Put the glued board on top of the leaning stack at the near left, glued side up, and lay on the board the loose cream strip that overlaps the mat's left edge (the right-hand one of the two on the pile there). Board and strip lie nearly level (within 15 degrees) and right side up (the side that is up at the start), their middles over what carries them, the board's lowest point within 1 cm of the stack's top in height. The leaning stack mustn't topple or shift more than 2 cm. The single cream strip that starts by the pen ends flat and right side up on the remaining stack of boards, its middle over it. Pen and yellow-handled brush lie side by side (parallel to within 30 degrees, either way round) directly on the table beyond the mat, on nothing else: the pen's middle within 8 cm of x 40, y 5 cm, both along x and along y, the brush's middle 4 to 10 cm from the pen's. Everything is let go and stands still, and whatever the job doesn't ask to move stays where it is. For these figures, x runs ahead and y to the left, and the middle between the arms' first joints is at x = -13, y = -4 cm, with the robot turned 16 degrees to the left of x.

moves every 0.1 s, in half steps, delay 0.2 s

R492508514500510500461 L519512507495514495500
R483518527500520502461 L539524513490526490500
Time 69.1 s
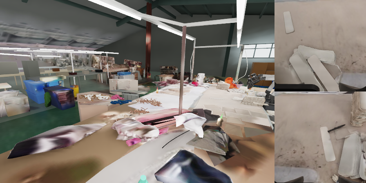C514 R999626901439565545560501580073 L999629819441567545561500579074

R450526552503528506473 L563538533487546486500
R421534567503534508494 L586552550483562483500
R397556585503542508511 L607566564478578482500
R390564601506550509500 L620582570472588479500
R390570613508558511500 L622582578469594483500
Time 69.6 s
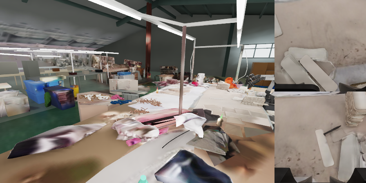C514 R999631908444564552569501573035 L999630825452569554576502565074

R393572617508562511500 L620574580469596487500
R402574609508562509500 L620568578470598493500
R410578601505560505500 L615562577471598499500
R422574589505556503500 L614566571472596503500
R433570579505550503500 L611572565470592503500
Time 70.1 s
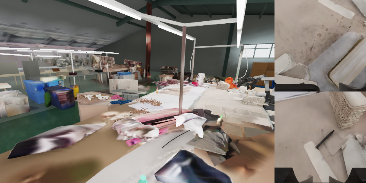C514 R999648928464563569588499547032 L999642843491580559599503510074

R452564559504544499500 L595570552471582507500
R465560545501536496500 L577564543472572513500
R482552526499528494500 L560552530478560512500
R492548514497520492500 L551544523480552512500
R509550504494512489500 L535536512483538509500
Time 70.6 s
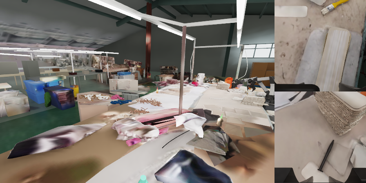C514 R999657945480558579597503522032 L999653858516588544589506456074

R517556505492506487500 L523532504485528507500
R518554501492502487500 L513534492486514502500
R516548499492502489500 L506538487488502500500
R513546496494500489500 L503536485488498500500
R513546494494500489500 L503534485488498500500
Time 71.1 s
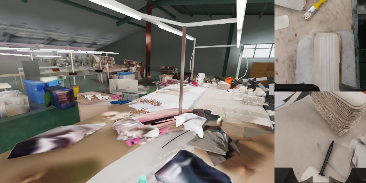C514 R999659947484558580598502517032 L999656862520590537578508438074

R513544496494500489500 L503532485488500500500
R513544496492500489500 L506532487488500500500
R511542496494500491500 L506532487490500500500
R511536496494500491500 L506532487489500498500
R509522496497500494500 L504530487489500498500
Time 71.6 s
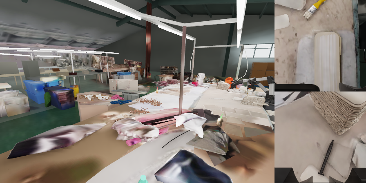C514 R999661947485559579598501517032 L999656862520591537578508438074

R504504499 L503520491492498499500
R502494502 L501508494
R498490502 L501500496
R498490502
R498490500
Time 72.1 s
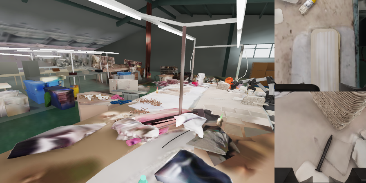C514 R999666946488561578598498517032 L999661861520592533578505438074

R498490500
R498490500
R498490500
R498490500
R498490500
R490490522503502506500 L504496509502500500500
R484488546506504509500 L508496523
R488512567503506506500 L510502525
R496550580498508498500 L511506527
R498576567495506495500 L506508523502498500500
R494586548495502495500 L502506522
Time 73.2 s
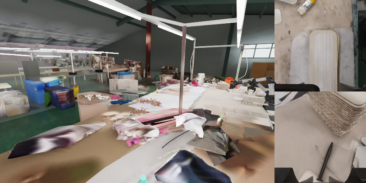C514 R999662953487558581599502515032 L999661861520593532578504438074

R500584512493498493500 L500512514500498500500
R499570496493496493500 L501516504498500500500
R492546489495496497500 L499514506
R490534492 L499512506
R489528494 L499510506
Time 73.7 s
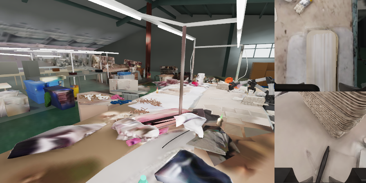C514 R999674962492560580599499511032 L999663861521593529579502438074

R488530492 L499510506
R490530492 L499510506
R490528492 L499510506
R492522491 L499508506
R493510493 L499504506
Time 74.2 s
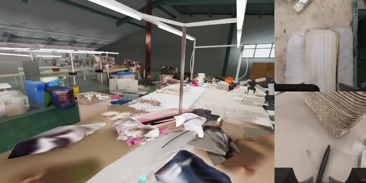C514 R999676962492560580599499511032 L999664861521593529579502438074

R495500497 L499500506
R496494499 L499500504
R500494502
R500494502
R500494502
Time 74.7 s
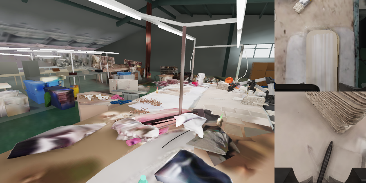C514 R999679960491561579599498512032 L999665862521593529579502438074

R500494502
R500494502
R500494502
R500494502
R500494502
R500494502500500502468 L500504500498500498500
R500494502500500502468 L500512498496500499500
R500494502500500502481 L500514498
R502496500500500500493 L500510498496500499500
R498460502503500506493 L500504500
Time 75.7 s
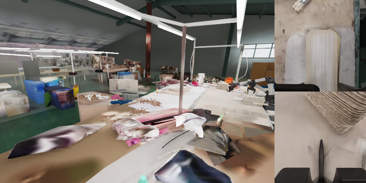C514 R999679961491561579599498512008 L999666862521594528579501438074

R495426505508500511493
R495410507510500512493
R495396507511500514493
R495402507511500514492
R497420505508500511493
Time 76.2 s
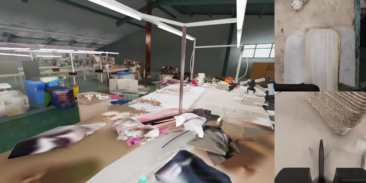C514 R999675961490560580599500512008 L999667862521594527579500438074

R500470502503500504493
R502510500498500498493
R504514499
R504512499
R504512499
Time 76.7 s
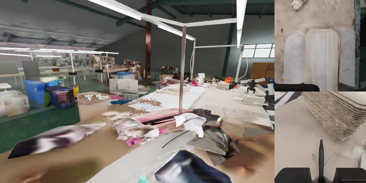C514 R999668961488557581599504513008 L999667862521594527579500438074

R504512501
R504512501
R504512501
R504512499
R504512499
R504512499
R502510500
R502510498
R502510498
R502508500
R502504500
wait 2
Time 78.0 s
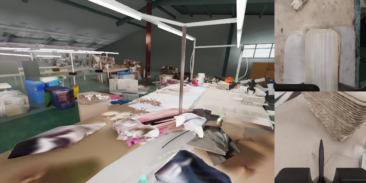C514 R999669961488558581599503513008 L999667862521594527579500438074

hold
hold
L502502500
L502504500
L500504498
L500504500
hold
L502504500
L502504500
L502504500
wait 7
L500504498
L500506498
L502506498
L502506498
L502506498
L502506498
L502506498
L502506498
L500506498
L502506498
L502506498
L502506498
L502506498
L502506498
L502506498
L502506498498500498487
L502506498498500500487
L503506495496500499493
L503506495496500499494
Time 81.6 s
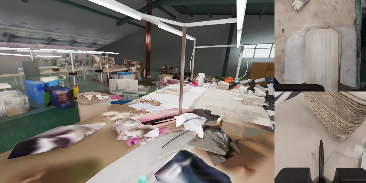C514 R999669961488558580599503513008 L999667862520594527579501438067

L502482498504500499494
L502458500511500502504
L502444500514500501500
L502432502519500503500
L500426502521500502500
L499422504521500504500
L497444505515498505500
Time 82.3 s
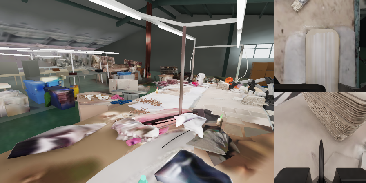C514 R999669961488558580599503513008 L999666862522593529579501438067

L494472503507498505500
L494478503
L494476503
L494474503505498503500
L494474503505498503500
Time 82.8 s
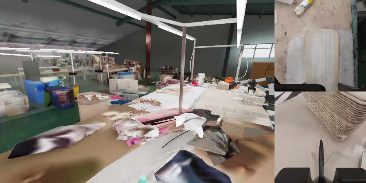C514 R999669961488558580599503513008 L999664862522592531578503438067

L494474503
L494474503
L494474503
L494474503
L496478501
L496484499
L497488496
L498492498
hold
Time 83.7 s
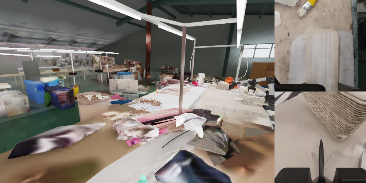C514 R999669961488558580599503513008 L999661862521592533579504438067

hold
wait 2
L486480480500492500490
L472460458500484500490
L457444430500472500490
L441444409498462500490
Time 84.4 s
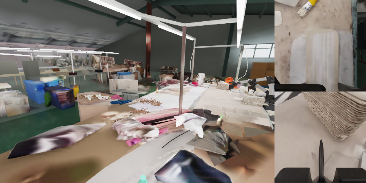C514 R999669961488558580599503513008 L999659861520592534579505439066

L431452384491452497490
L428460369485446495490
L424466359482440493490
L423470353482438493490
R490474475503492504493 L427482351482438491490
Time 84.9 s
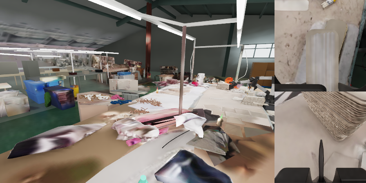C514 R999669961488558580599503513008 L999643845508590543593509464066

R477448453505484507493 L427492351482436489490
R477448419505472505493 L430506356485440486490
R468436392505460507493 L431516362489444486490
R460432365506446511493 L422522370491446485490
R455436352506438513493 L413524377493446483490
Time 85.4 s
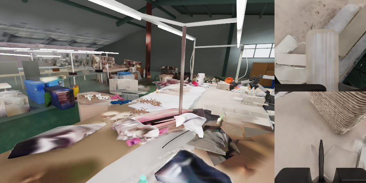C514 R999671954485561578598499519008 L999634818490591540599507509066

R458450343504434511493 L409524380495446485490
R457462339504432509493 L408522382498446486490
R459470341503432508493 L407520378498442488490
R464474342503432508493 L406516373498438490490
R470474357503438508493 L406516374498438490490
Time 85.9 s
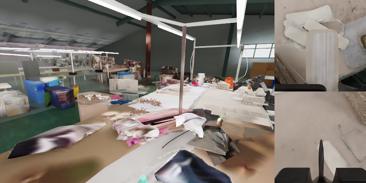C514 R999668923458563566584500553008 L999635790479593529585503553066

R475472370505444507493 L409518376500440490490
R478480398505456507493 L419520390500446490490
R481490416503464508493 L427522399502450489490
R490526447503476504493 L433528419501460494490
R499556472500486500493 L435534430502466498490
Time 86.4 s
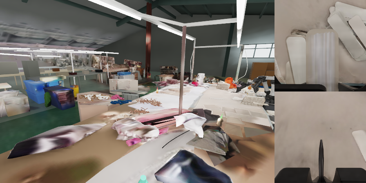C514 R999670898439564547561500579008 L993635764470594518556502583066

R502552487500492500493 L462546458502478498506
R499544492 L484552480502488500500
R505528503500498500493 L495552493502494500500
R506512513500502502493 L498550498
R506504513 L488542502500500498500
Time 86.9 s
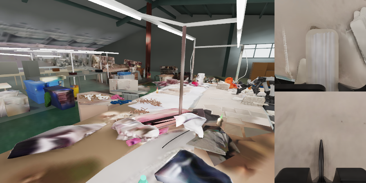C514 R999677893437565542555499584008 L986639754468594513540501591066

R507506507 L483542509501502496500
R507508505 L485536509
R507508503 L491536506501502494500
R506508501 L493536505501502494500
R506508501 L493536505501502494500
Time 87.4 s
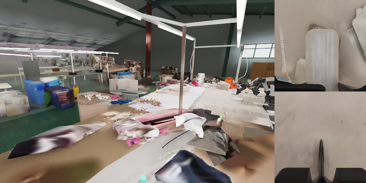C514 R999677894436564542555500583008 L986643754469594513539501592066

R508508501 L493536505501502492500
R508508501 L495536505501502492500
R504502501 L497532505501502492500
L498522502
R498494500 L498508500
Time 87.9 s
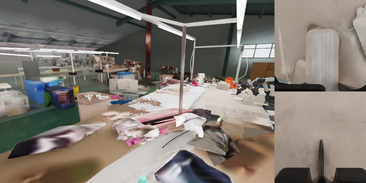C514 R999679894437565543555499583008 L985646755470595513540500592066

R498496498
hold
hold
hold
hold
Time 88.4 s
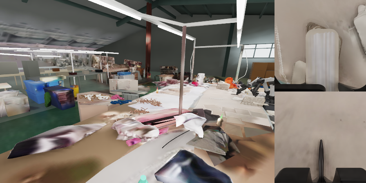C514 R999679894437564543555499583008 L985647755472595513540500592067

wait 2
R500496498500500502526 L502500500502500500514
R500496500500500502526 L502498500502500500509
R498452498503500506523 L504472501502500500507
R498408498503500508500 L507444503
R515382495501498506500 L508422513
R528368499501496506500 L512410522502498500500
R574406503497488494500 L525434561502492500492
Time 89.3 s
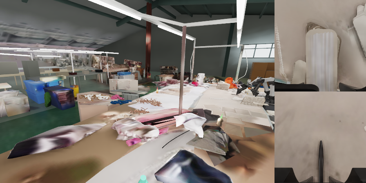C514 R999675894436564543555500583032 L985644755472595513540500592075

R617458509490480479500 L537462593504486497492
R656492523486472466500 L546492630507478493500
R677508525484466458500 L548494646507470495500
R677504515485460460500 L541506647508464497500
R674494506485454464500 L530522645508460501500
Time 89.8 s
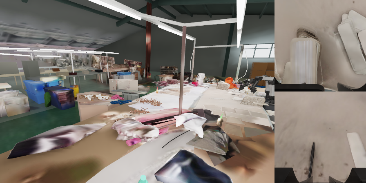C514 R999658898434565537550500587032 L988637772473595513539498592067

R665484505488450468500 L520560637508458497500
R660480508490450469500 L511586632505458495500
R662492506490448467500 L504596627506458497500
R661496504492448467500 L498604626506460501500
R661512502490448465500 L496598614507464503500
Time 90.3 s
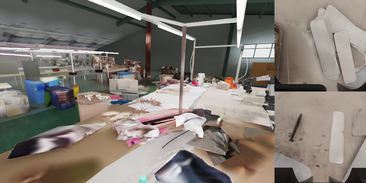C514 R999654908442578521532498595032 L997649802480597511525494597066

R660528500486448466500 L492586605509466506500
R648528500488452466500 L485566588510470508500
R636524502490456467500 L485554576510474508500
R610516501493460473500 L486536555507480507500
R592506502496464478500 L487524541505484507500
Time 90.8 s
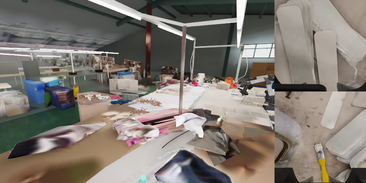C514 R999658913456590506510499599032 L999669822482598508509493599066

R565502503497472484500 L488512523505488505500
R549502503498478486500 L490504510503492504500
R524508500497484492500 L492502503503494504500
R510514498498490498500 L494500501
R504512497498494500500 L496500501
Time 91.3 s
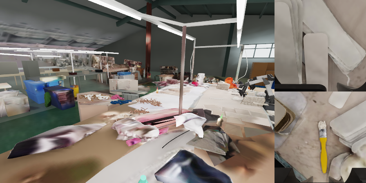C514 R999660914464593497494500600032 L999673829479597510503491600066

R503510495 L496498501
R501506496 L496498499
R502504498
R502504498
R502504498
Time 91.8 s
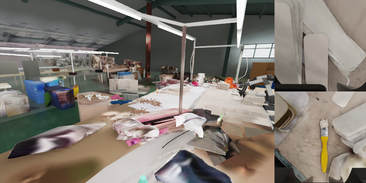C514 R999661914464593496491500600032 L999674829479597510502490600066

R502504498
R502504498
R502504498
R502504498
hold
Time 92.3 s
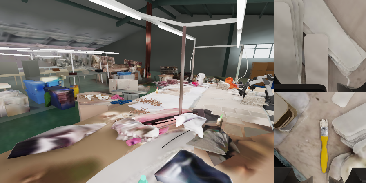C514 R999661914464593496491500600032 L999674829478597510502491600066

hold
hold
R485512497499502496500 L502510498498500500500
R471524497501504494500 L505524493496498499500
R446544504505506495500 L506526491
R423558514511506496500 L505524493
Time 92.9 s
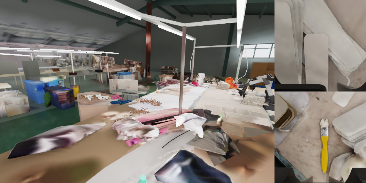C514 R999662913464593495491502600032 L999674829478597509501491600066

R421562522514508498500 L500514498
R426560531516510499500 L496508501
R447548534516512501500 L494504503
R465540531516510501500 L496504503
R480526526514508500500 L498504500
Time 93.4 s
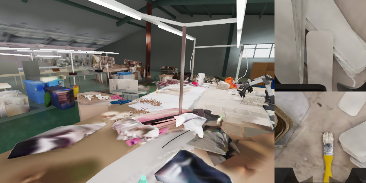C514 R999675912466594495490502599032 L999677827479597508501492600066

R487518521512506500500 L498504500
R489508520509502503500
R495504515507500503500
R494500513
R494498511
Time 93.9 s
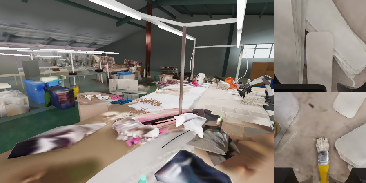C514 R999680914465594500493498600032 L999677827479597508501492600066

R493498507
R493498507
R495498507
R495498507
R497498505
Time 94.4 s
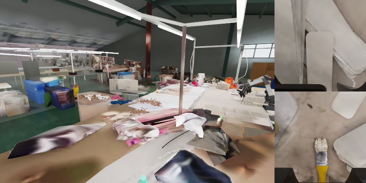C514 R999680915465594501493497600032 L999678827479597508501492600066

R498498502
hold
hold
hold
R500498502500500500468 L500506500498498498500
R500498502500500500468 L502516498495498497500
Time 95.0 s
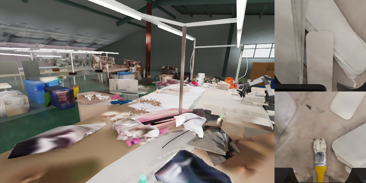C514 R999680915464593501493496600032 L999678827479598507501493600066

R500498502500500500481 L504518497495498495500
R500498500500500500485 L504516497
R495474507507500505485 L502506500
R492450514516500509485
R491432516523500512490
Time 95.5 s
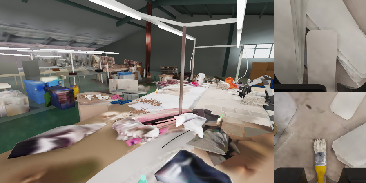C514 R999680915464593501493496600016 L999681827481598505499495600066

R489416518527500515490
R489426520525500516490
R491442518521500513490
R494478509509500506490
R494502503500500502490
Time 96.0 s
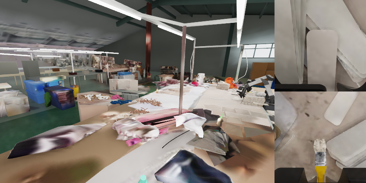C514 R999670917459591511493485599016 L999681827481598505499495600066

R496504503
R496504503
R496500503
R496498503
R496498503
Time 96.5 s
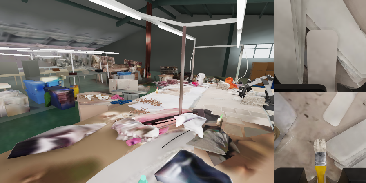C514 R999670917459590511493485599016 L999681827481598505499495600066

R496498503
R496498503
R496498503
R496498503
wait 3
R475488507504506499490 L500498500500500500481
R449476511506514499490 L500498500500502500481
R408474508504524499490 L494472503505500505491
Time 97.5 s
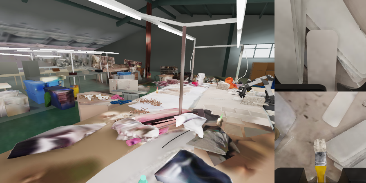C514 R999670918458590511493484599016 L999681827481598505499495600061

R379476503502534500490 L489446508510500512494
R362490490495546497490 L488430510513502516494
R362500480491556494490 L488418510516502520494
R356504479489562494490 L489428508513500516504
R354502481491566496490 L493446505510500512500
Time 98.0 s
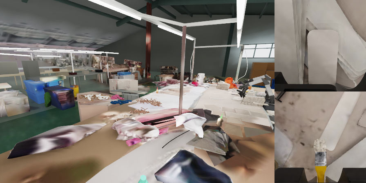C514 R999667917460590515503485599016 L999677827478597507499492600053

R355502483491566497490 L498482502503500504500
R359504483491566497490 L502510500497502496500
R375506482491562496490 L502510498
R389510479491558496490 L502510498
R419516478490552492490 L504508497
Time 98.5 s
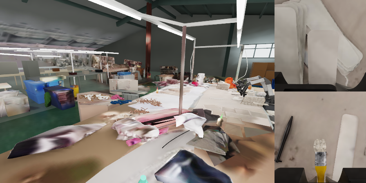C514 R999668914463590522533491594016 L999671828473596511500488599053

R439524478490544490490 L504506497
R478540482491532483490 L504506497
R507552484492522479490 L504506497
R526560487494514479490 L504506497
R523558492497510484490 L502504500
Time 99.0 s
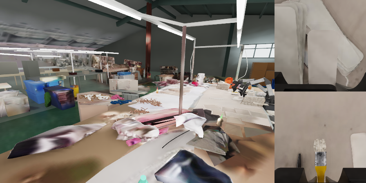C514 R999671913466591526554496584016 L999672828473596511500489599053

R518538501498506490490
R518526509499502494490
R512512510
R509510504
R509508504
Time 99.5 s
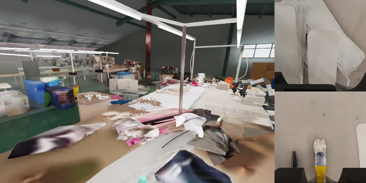C514 R999678911473593524557495582016 L999672828474596510500490599053

R509506504
R511506504
R511506504
R511506504
R507500503
R502498502
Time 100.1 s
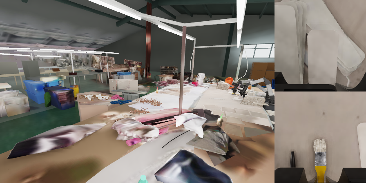C514 R999679911474594524557495582016 L999672828474596510500490599053

R500496500
R500496500
R500496500
R500496500
R500496500
R500496500
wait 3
R500496500500500500518 L496460487505502503490
R500496500500500500518 L491420473507506505490
R504448497503500504517 L489386449505510503490
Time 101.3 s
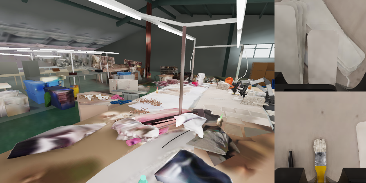C514 R999680912475594524557494582016 L999672828474596510500490599053

R507402495504500509500 L487360429505510503490
R522392496503498508500 L491352402500514502490
R533390500503498508500 L504360384495518497490
R531422537504492513540 L510396364487524486490
R532464576505490515540 L512428352484526478490
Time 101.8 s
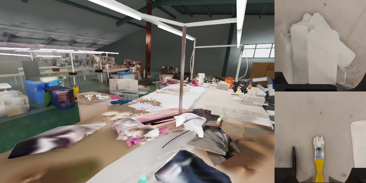C514 R999671911474593525557494582032 L993652819471595514506487599052

R541506604503486516529 L512454337482530479490
R542524619503484516508 L509474332482534479490
R532542600500480512500 L506496330484538480490
R514544581500478512500 L499504334487540482490
R492526558503478516500 L495508347487540486490
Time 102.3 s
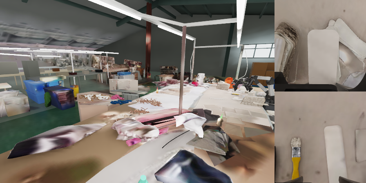C514 R999667928468591526555495583075 L989636790476597510516494599052

R478520538502480514500 L491508357490538490490
R484532511497484507500 L483514383491536497490
R491544497492490501500 L474518401492532501490
R495542493492492499500 L489526439494524503505
R494542491491494497500 L499532470498516502500
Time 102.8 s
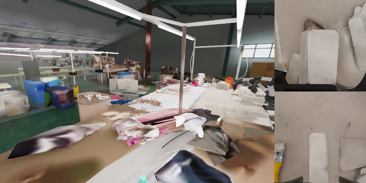C514 R999667939460588527549496587075 L986637760483598506533500595052

R496542491491496497500 L506532489500510502500
R497540492493496497500 L505522495501504504500
R497536492493498497500 L494514499499500504500
R497536492494498499500 L490518502496498503500
R497534494494498499500 L494514501
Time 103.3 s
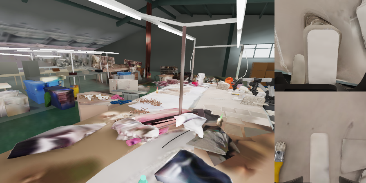C514 R999668939459588525548497588075 L986645755488599506540500591052

R499524494 L498512498
R496510499 L500510500
R496496501 L502510498
R496492503 L502510498
R498494502 L502510498
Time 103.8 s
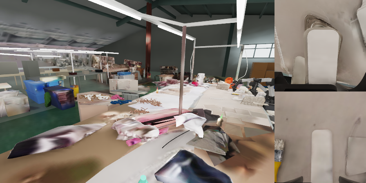C514 R999673937460589522547499588075 L985645755487599506541500591052

R500494502 L502506500
R500494500
R502494500
R502494500
R502494500
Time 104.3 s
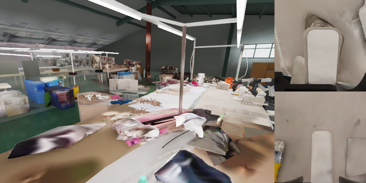C514 R999673938459589522547499588075 L985647755487599505540501592052

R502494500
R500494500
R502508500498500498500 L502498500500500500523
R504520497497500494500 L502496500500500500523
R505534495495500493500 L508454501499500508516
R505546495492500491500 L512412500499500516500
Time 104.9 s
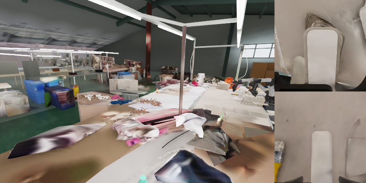C514 R999673938459589522547499588075 L985647755487599504539501592067

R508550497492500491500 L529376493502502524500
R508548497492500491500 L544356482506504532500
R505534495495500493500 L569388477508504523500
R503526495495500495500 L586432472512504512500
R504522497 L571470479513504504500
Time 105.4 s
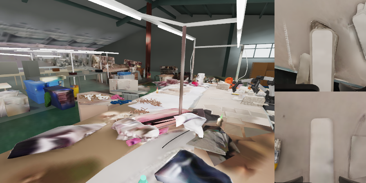C514 R999677937462590520547500588075 L988631754474597504539506592074

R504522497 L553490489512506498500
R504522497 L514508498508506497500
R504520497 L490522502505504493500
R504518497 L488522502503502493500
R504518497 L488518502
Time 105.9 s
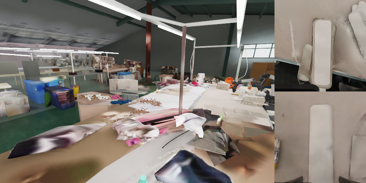C514 R999678937462590520547500588075 L998624750469595507538505592074

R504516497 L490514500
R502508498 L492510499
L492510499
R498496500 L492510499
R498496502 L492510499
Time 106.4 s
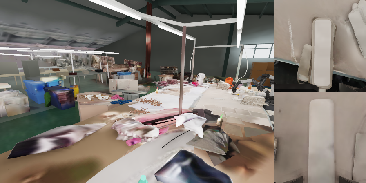C514 R999681936464591518547501589075 L997625750471595508538504592074

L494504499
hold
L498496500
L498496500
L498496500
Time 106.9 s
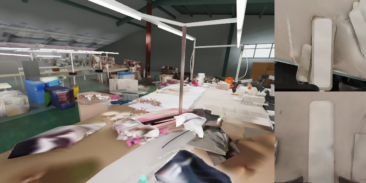C514 R999680937464591518547501589075 L996627750473596508539503592074

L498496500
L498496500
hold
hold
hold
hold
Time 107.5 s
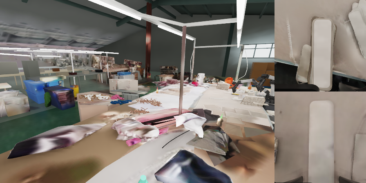C514 R999680937464591518546501589075 L996626750472596509539503592074

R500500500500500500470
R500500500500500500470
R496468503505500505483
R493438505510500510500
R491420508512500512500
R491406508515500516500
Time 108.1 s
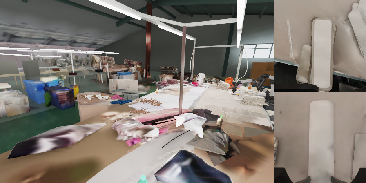C514 R999680937464591518546501589045 L996626750472596509539503592074

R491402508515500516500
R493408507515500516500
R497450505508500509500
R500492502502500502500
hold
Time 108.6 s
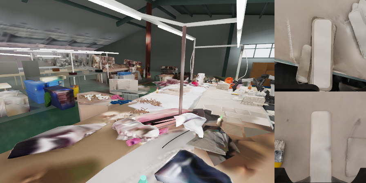C514 R999672938459589522546499589044 L996626750472596509539503592074

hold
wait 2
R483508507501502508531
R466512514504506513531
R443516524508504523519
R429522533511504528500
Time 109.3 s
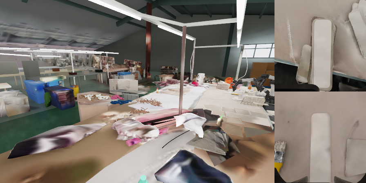C514 R999672938458588523547499588066 L996626750472596509539503592074

R435522532509502527500
R446516526508502523500
R464506517507500515500
R477498510508496509500
R485496505505498505500
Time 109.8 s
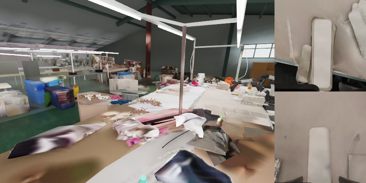C514 R999676943448581528548500588075 L996626750472596509539503592074

R490500502
R492502499
R492502499
R493502497
R495502497
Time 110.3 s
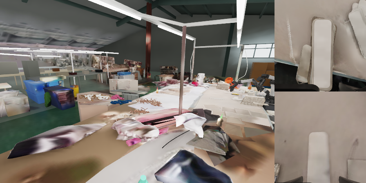C514 R999675945446579530548500588075 L996626750472596509539503592074

R495502497
R497502496
R497502496
hold
hold
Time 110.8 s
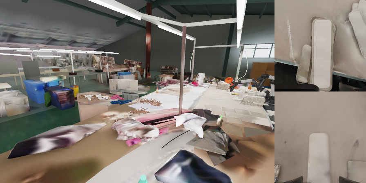C514 R999675945445578530548499588075 L996626750472596509539503592074

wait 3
R504512499498500498500
R504526497497500496500
R506532497495500495500
R506532497495500495500
R506526497
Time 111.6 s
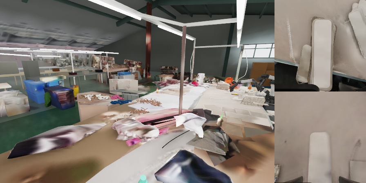C514 R999677944446579529547500588075 L996626750472596509539503592074

R504514499
R502504500
R502504500
R502504500
R502504500
R502504500
R502504500
R502504500
R502504500
R502504500
R502504500
R502504500
R502504500
R502504500
R502506500498500498470
R502506500498500498470
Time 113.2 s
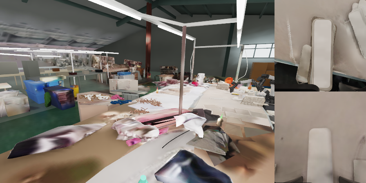C514 R999681944447580528547500588075 L996626750472596509539503592074

R502506498498500498482
R504506497498500498494
R500470502503500504494
R497436505508500509494
R495418505510500510504
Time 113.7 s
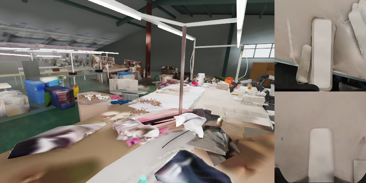C514 R999681944447580528547500588051 L996626750472596509539503592074

R493404507511500514500
R493398507513500514500
R493394507513500514500
R497428507510500508500
R501466504505502503500
R503472504
R503472504
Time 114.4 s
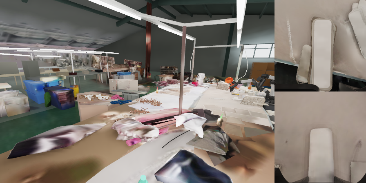C514 R999676944445578529546500589051 L996626750472596509539503592074

R503472504
R503472504
R501472504
R501470504
R501472504
R501472504
R501472504
R501472504
R499474504
R499480504
R498492502
hold
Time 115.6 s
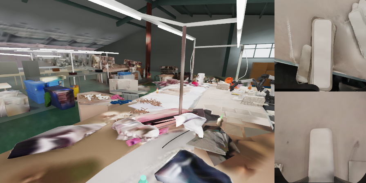C514 R999673944444578530547499588051 L996626750472596509539503592074

R498504500
R498504500
R498504500
R498504500
R498504500
R498504500
R498504500
hold
R500504500
R500506500
R500508500
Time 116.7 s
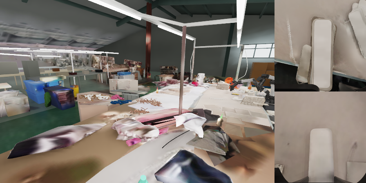C514 R999672945444577531547499588051 L996626750472596509539503592074

R500506500
R506476487502492502490
R510446476505486505490
R532436439502472502490
R547426408498460498490
R549418367498442500490
R547422341500428500490
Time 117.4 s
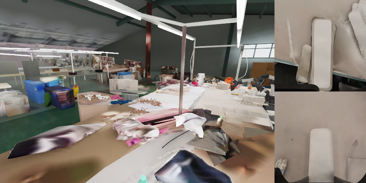C514 R999669941444578527543499590051 L996626750472596509539503592074

R554442324498418498490
R560456323498414498490
R569478331498414498490
R578492336498414498490
R580500335498414498490
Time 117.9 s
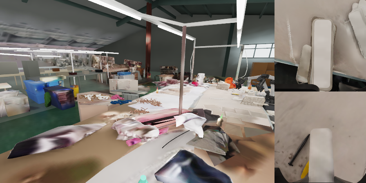C514 R999655912438579502503499600051 L996626750472596509539503592074

R580502333498412498490
R578502336500414500490
R579502342500416500490
R574504359498424500490
R569506374498432500490
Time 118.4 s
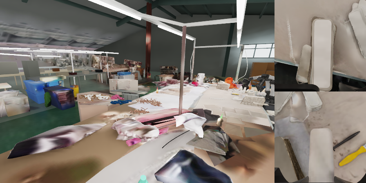C514 R999654882447581472454501589051 L996626750472596509539503592074

R557514398498446500490
R552522414498454500490
R527544448496470501504
R506562475496480501500
R494558491496490503500
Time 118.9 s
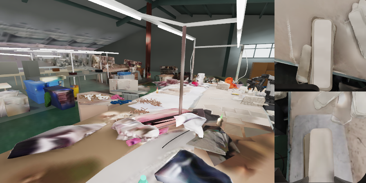C514 R999656861462581456425501566051 L996626750472596509539503592074

R489548496497492505500
R492528499499496506500
R493516505499500506500
R497512505
R500512502
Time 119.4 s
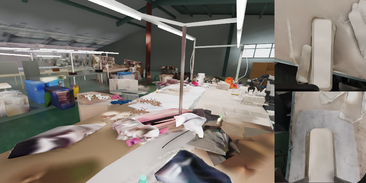C514 R999663860465582454422502563051 L996626750472596509539503592074

R504512497
R504514497
R504514497
R504510497
R500504498
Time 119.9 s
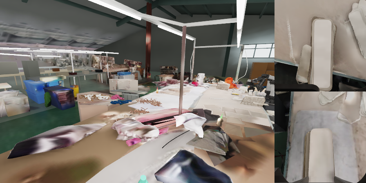C514 R999664860464581454422501563051 L996626750472596509539503592074

hold
hold
hold
hold
hold
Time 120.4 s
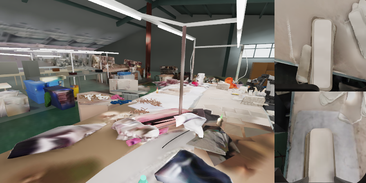C514 R999665860463580453422501563051 L996626750472596509539503592074

R502502500500500500524
R502500502500500500524
R502462502501500504518
R500420502503500508500
R508394511505510503500
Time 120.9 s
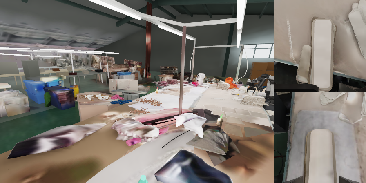C514 R999665860464580453422501563076 L996626750472596509539503592074

R516376522509518503500
R552412541508540490500
R586454558508556476500
R600468580509574472500
R596460595512582474500
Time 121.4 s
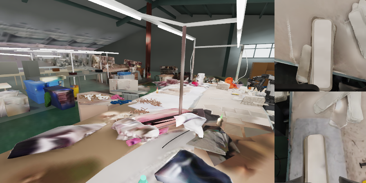C514 R999649864456580459428496570075 L996626750472596509539503592074

R587460590512580477500
R578460582512574477500
R563474566508562478500
R553488558502552475500
R542492541500540480500
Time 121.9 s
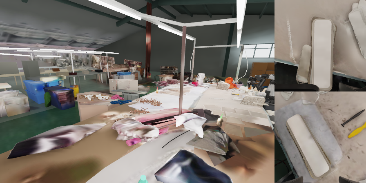C514 R999644881454587484467500594075 L996626750472596509539503592074

R532492531501530484500
R517498513501516492500
R505502507502504498500
R501502504
hold
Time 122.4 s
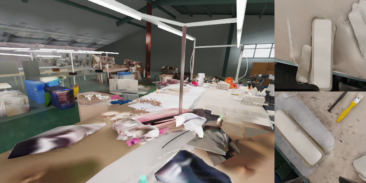C514 R999644888459591492486502599075 L996626750472596509539503592074

hold
hold
hold
hold
hold
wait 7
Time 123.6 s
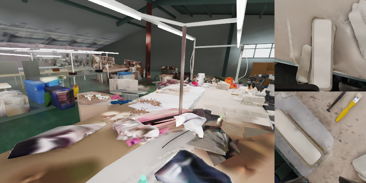C514 R999644888459591493486501599075 L996626750472596509539503592074

hold
hold
hold
hold
hold
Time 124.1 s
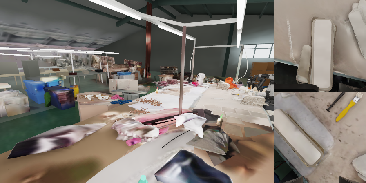C514 R999644888460591493486501599075 L996626750472596509539503592074

done
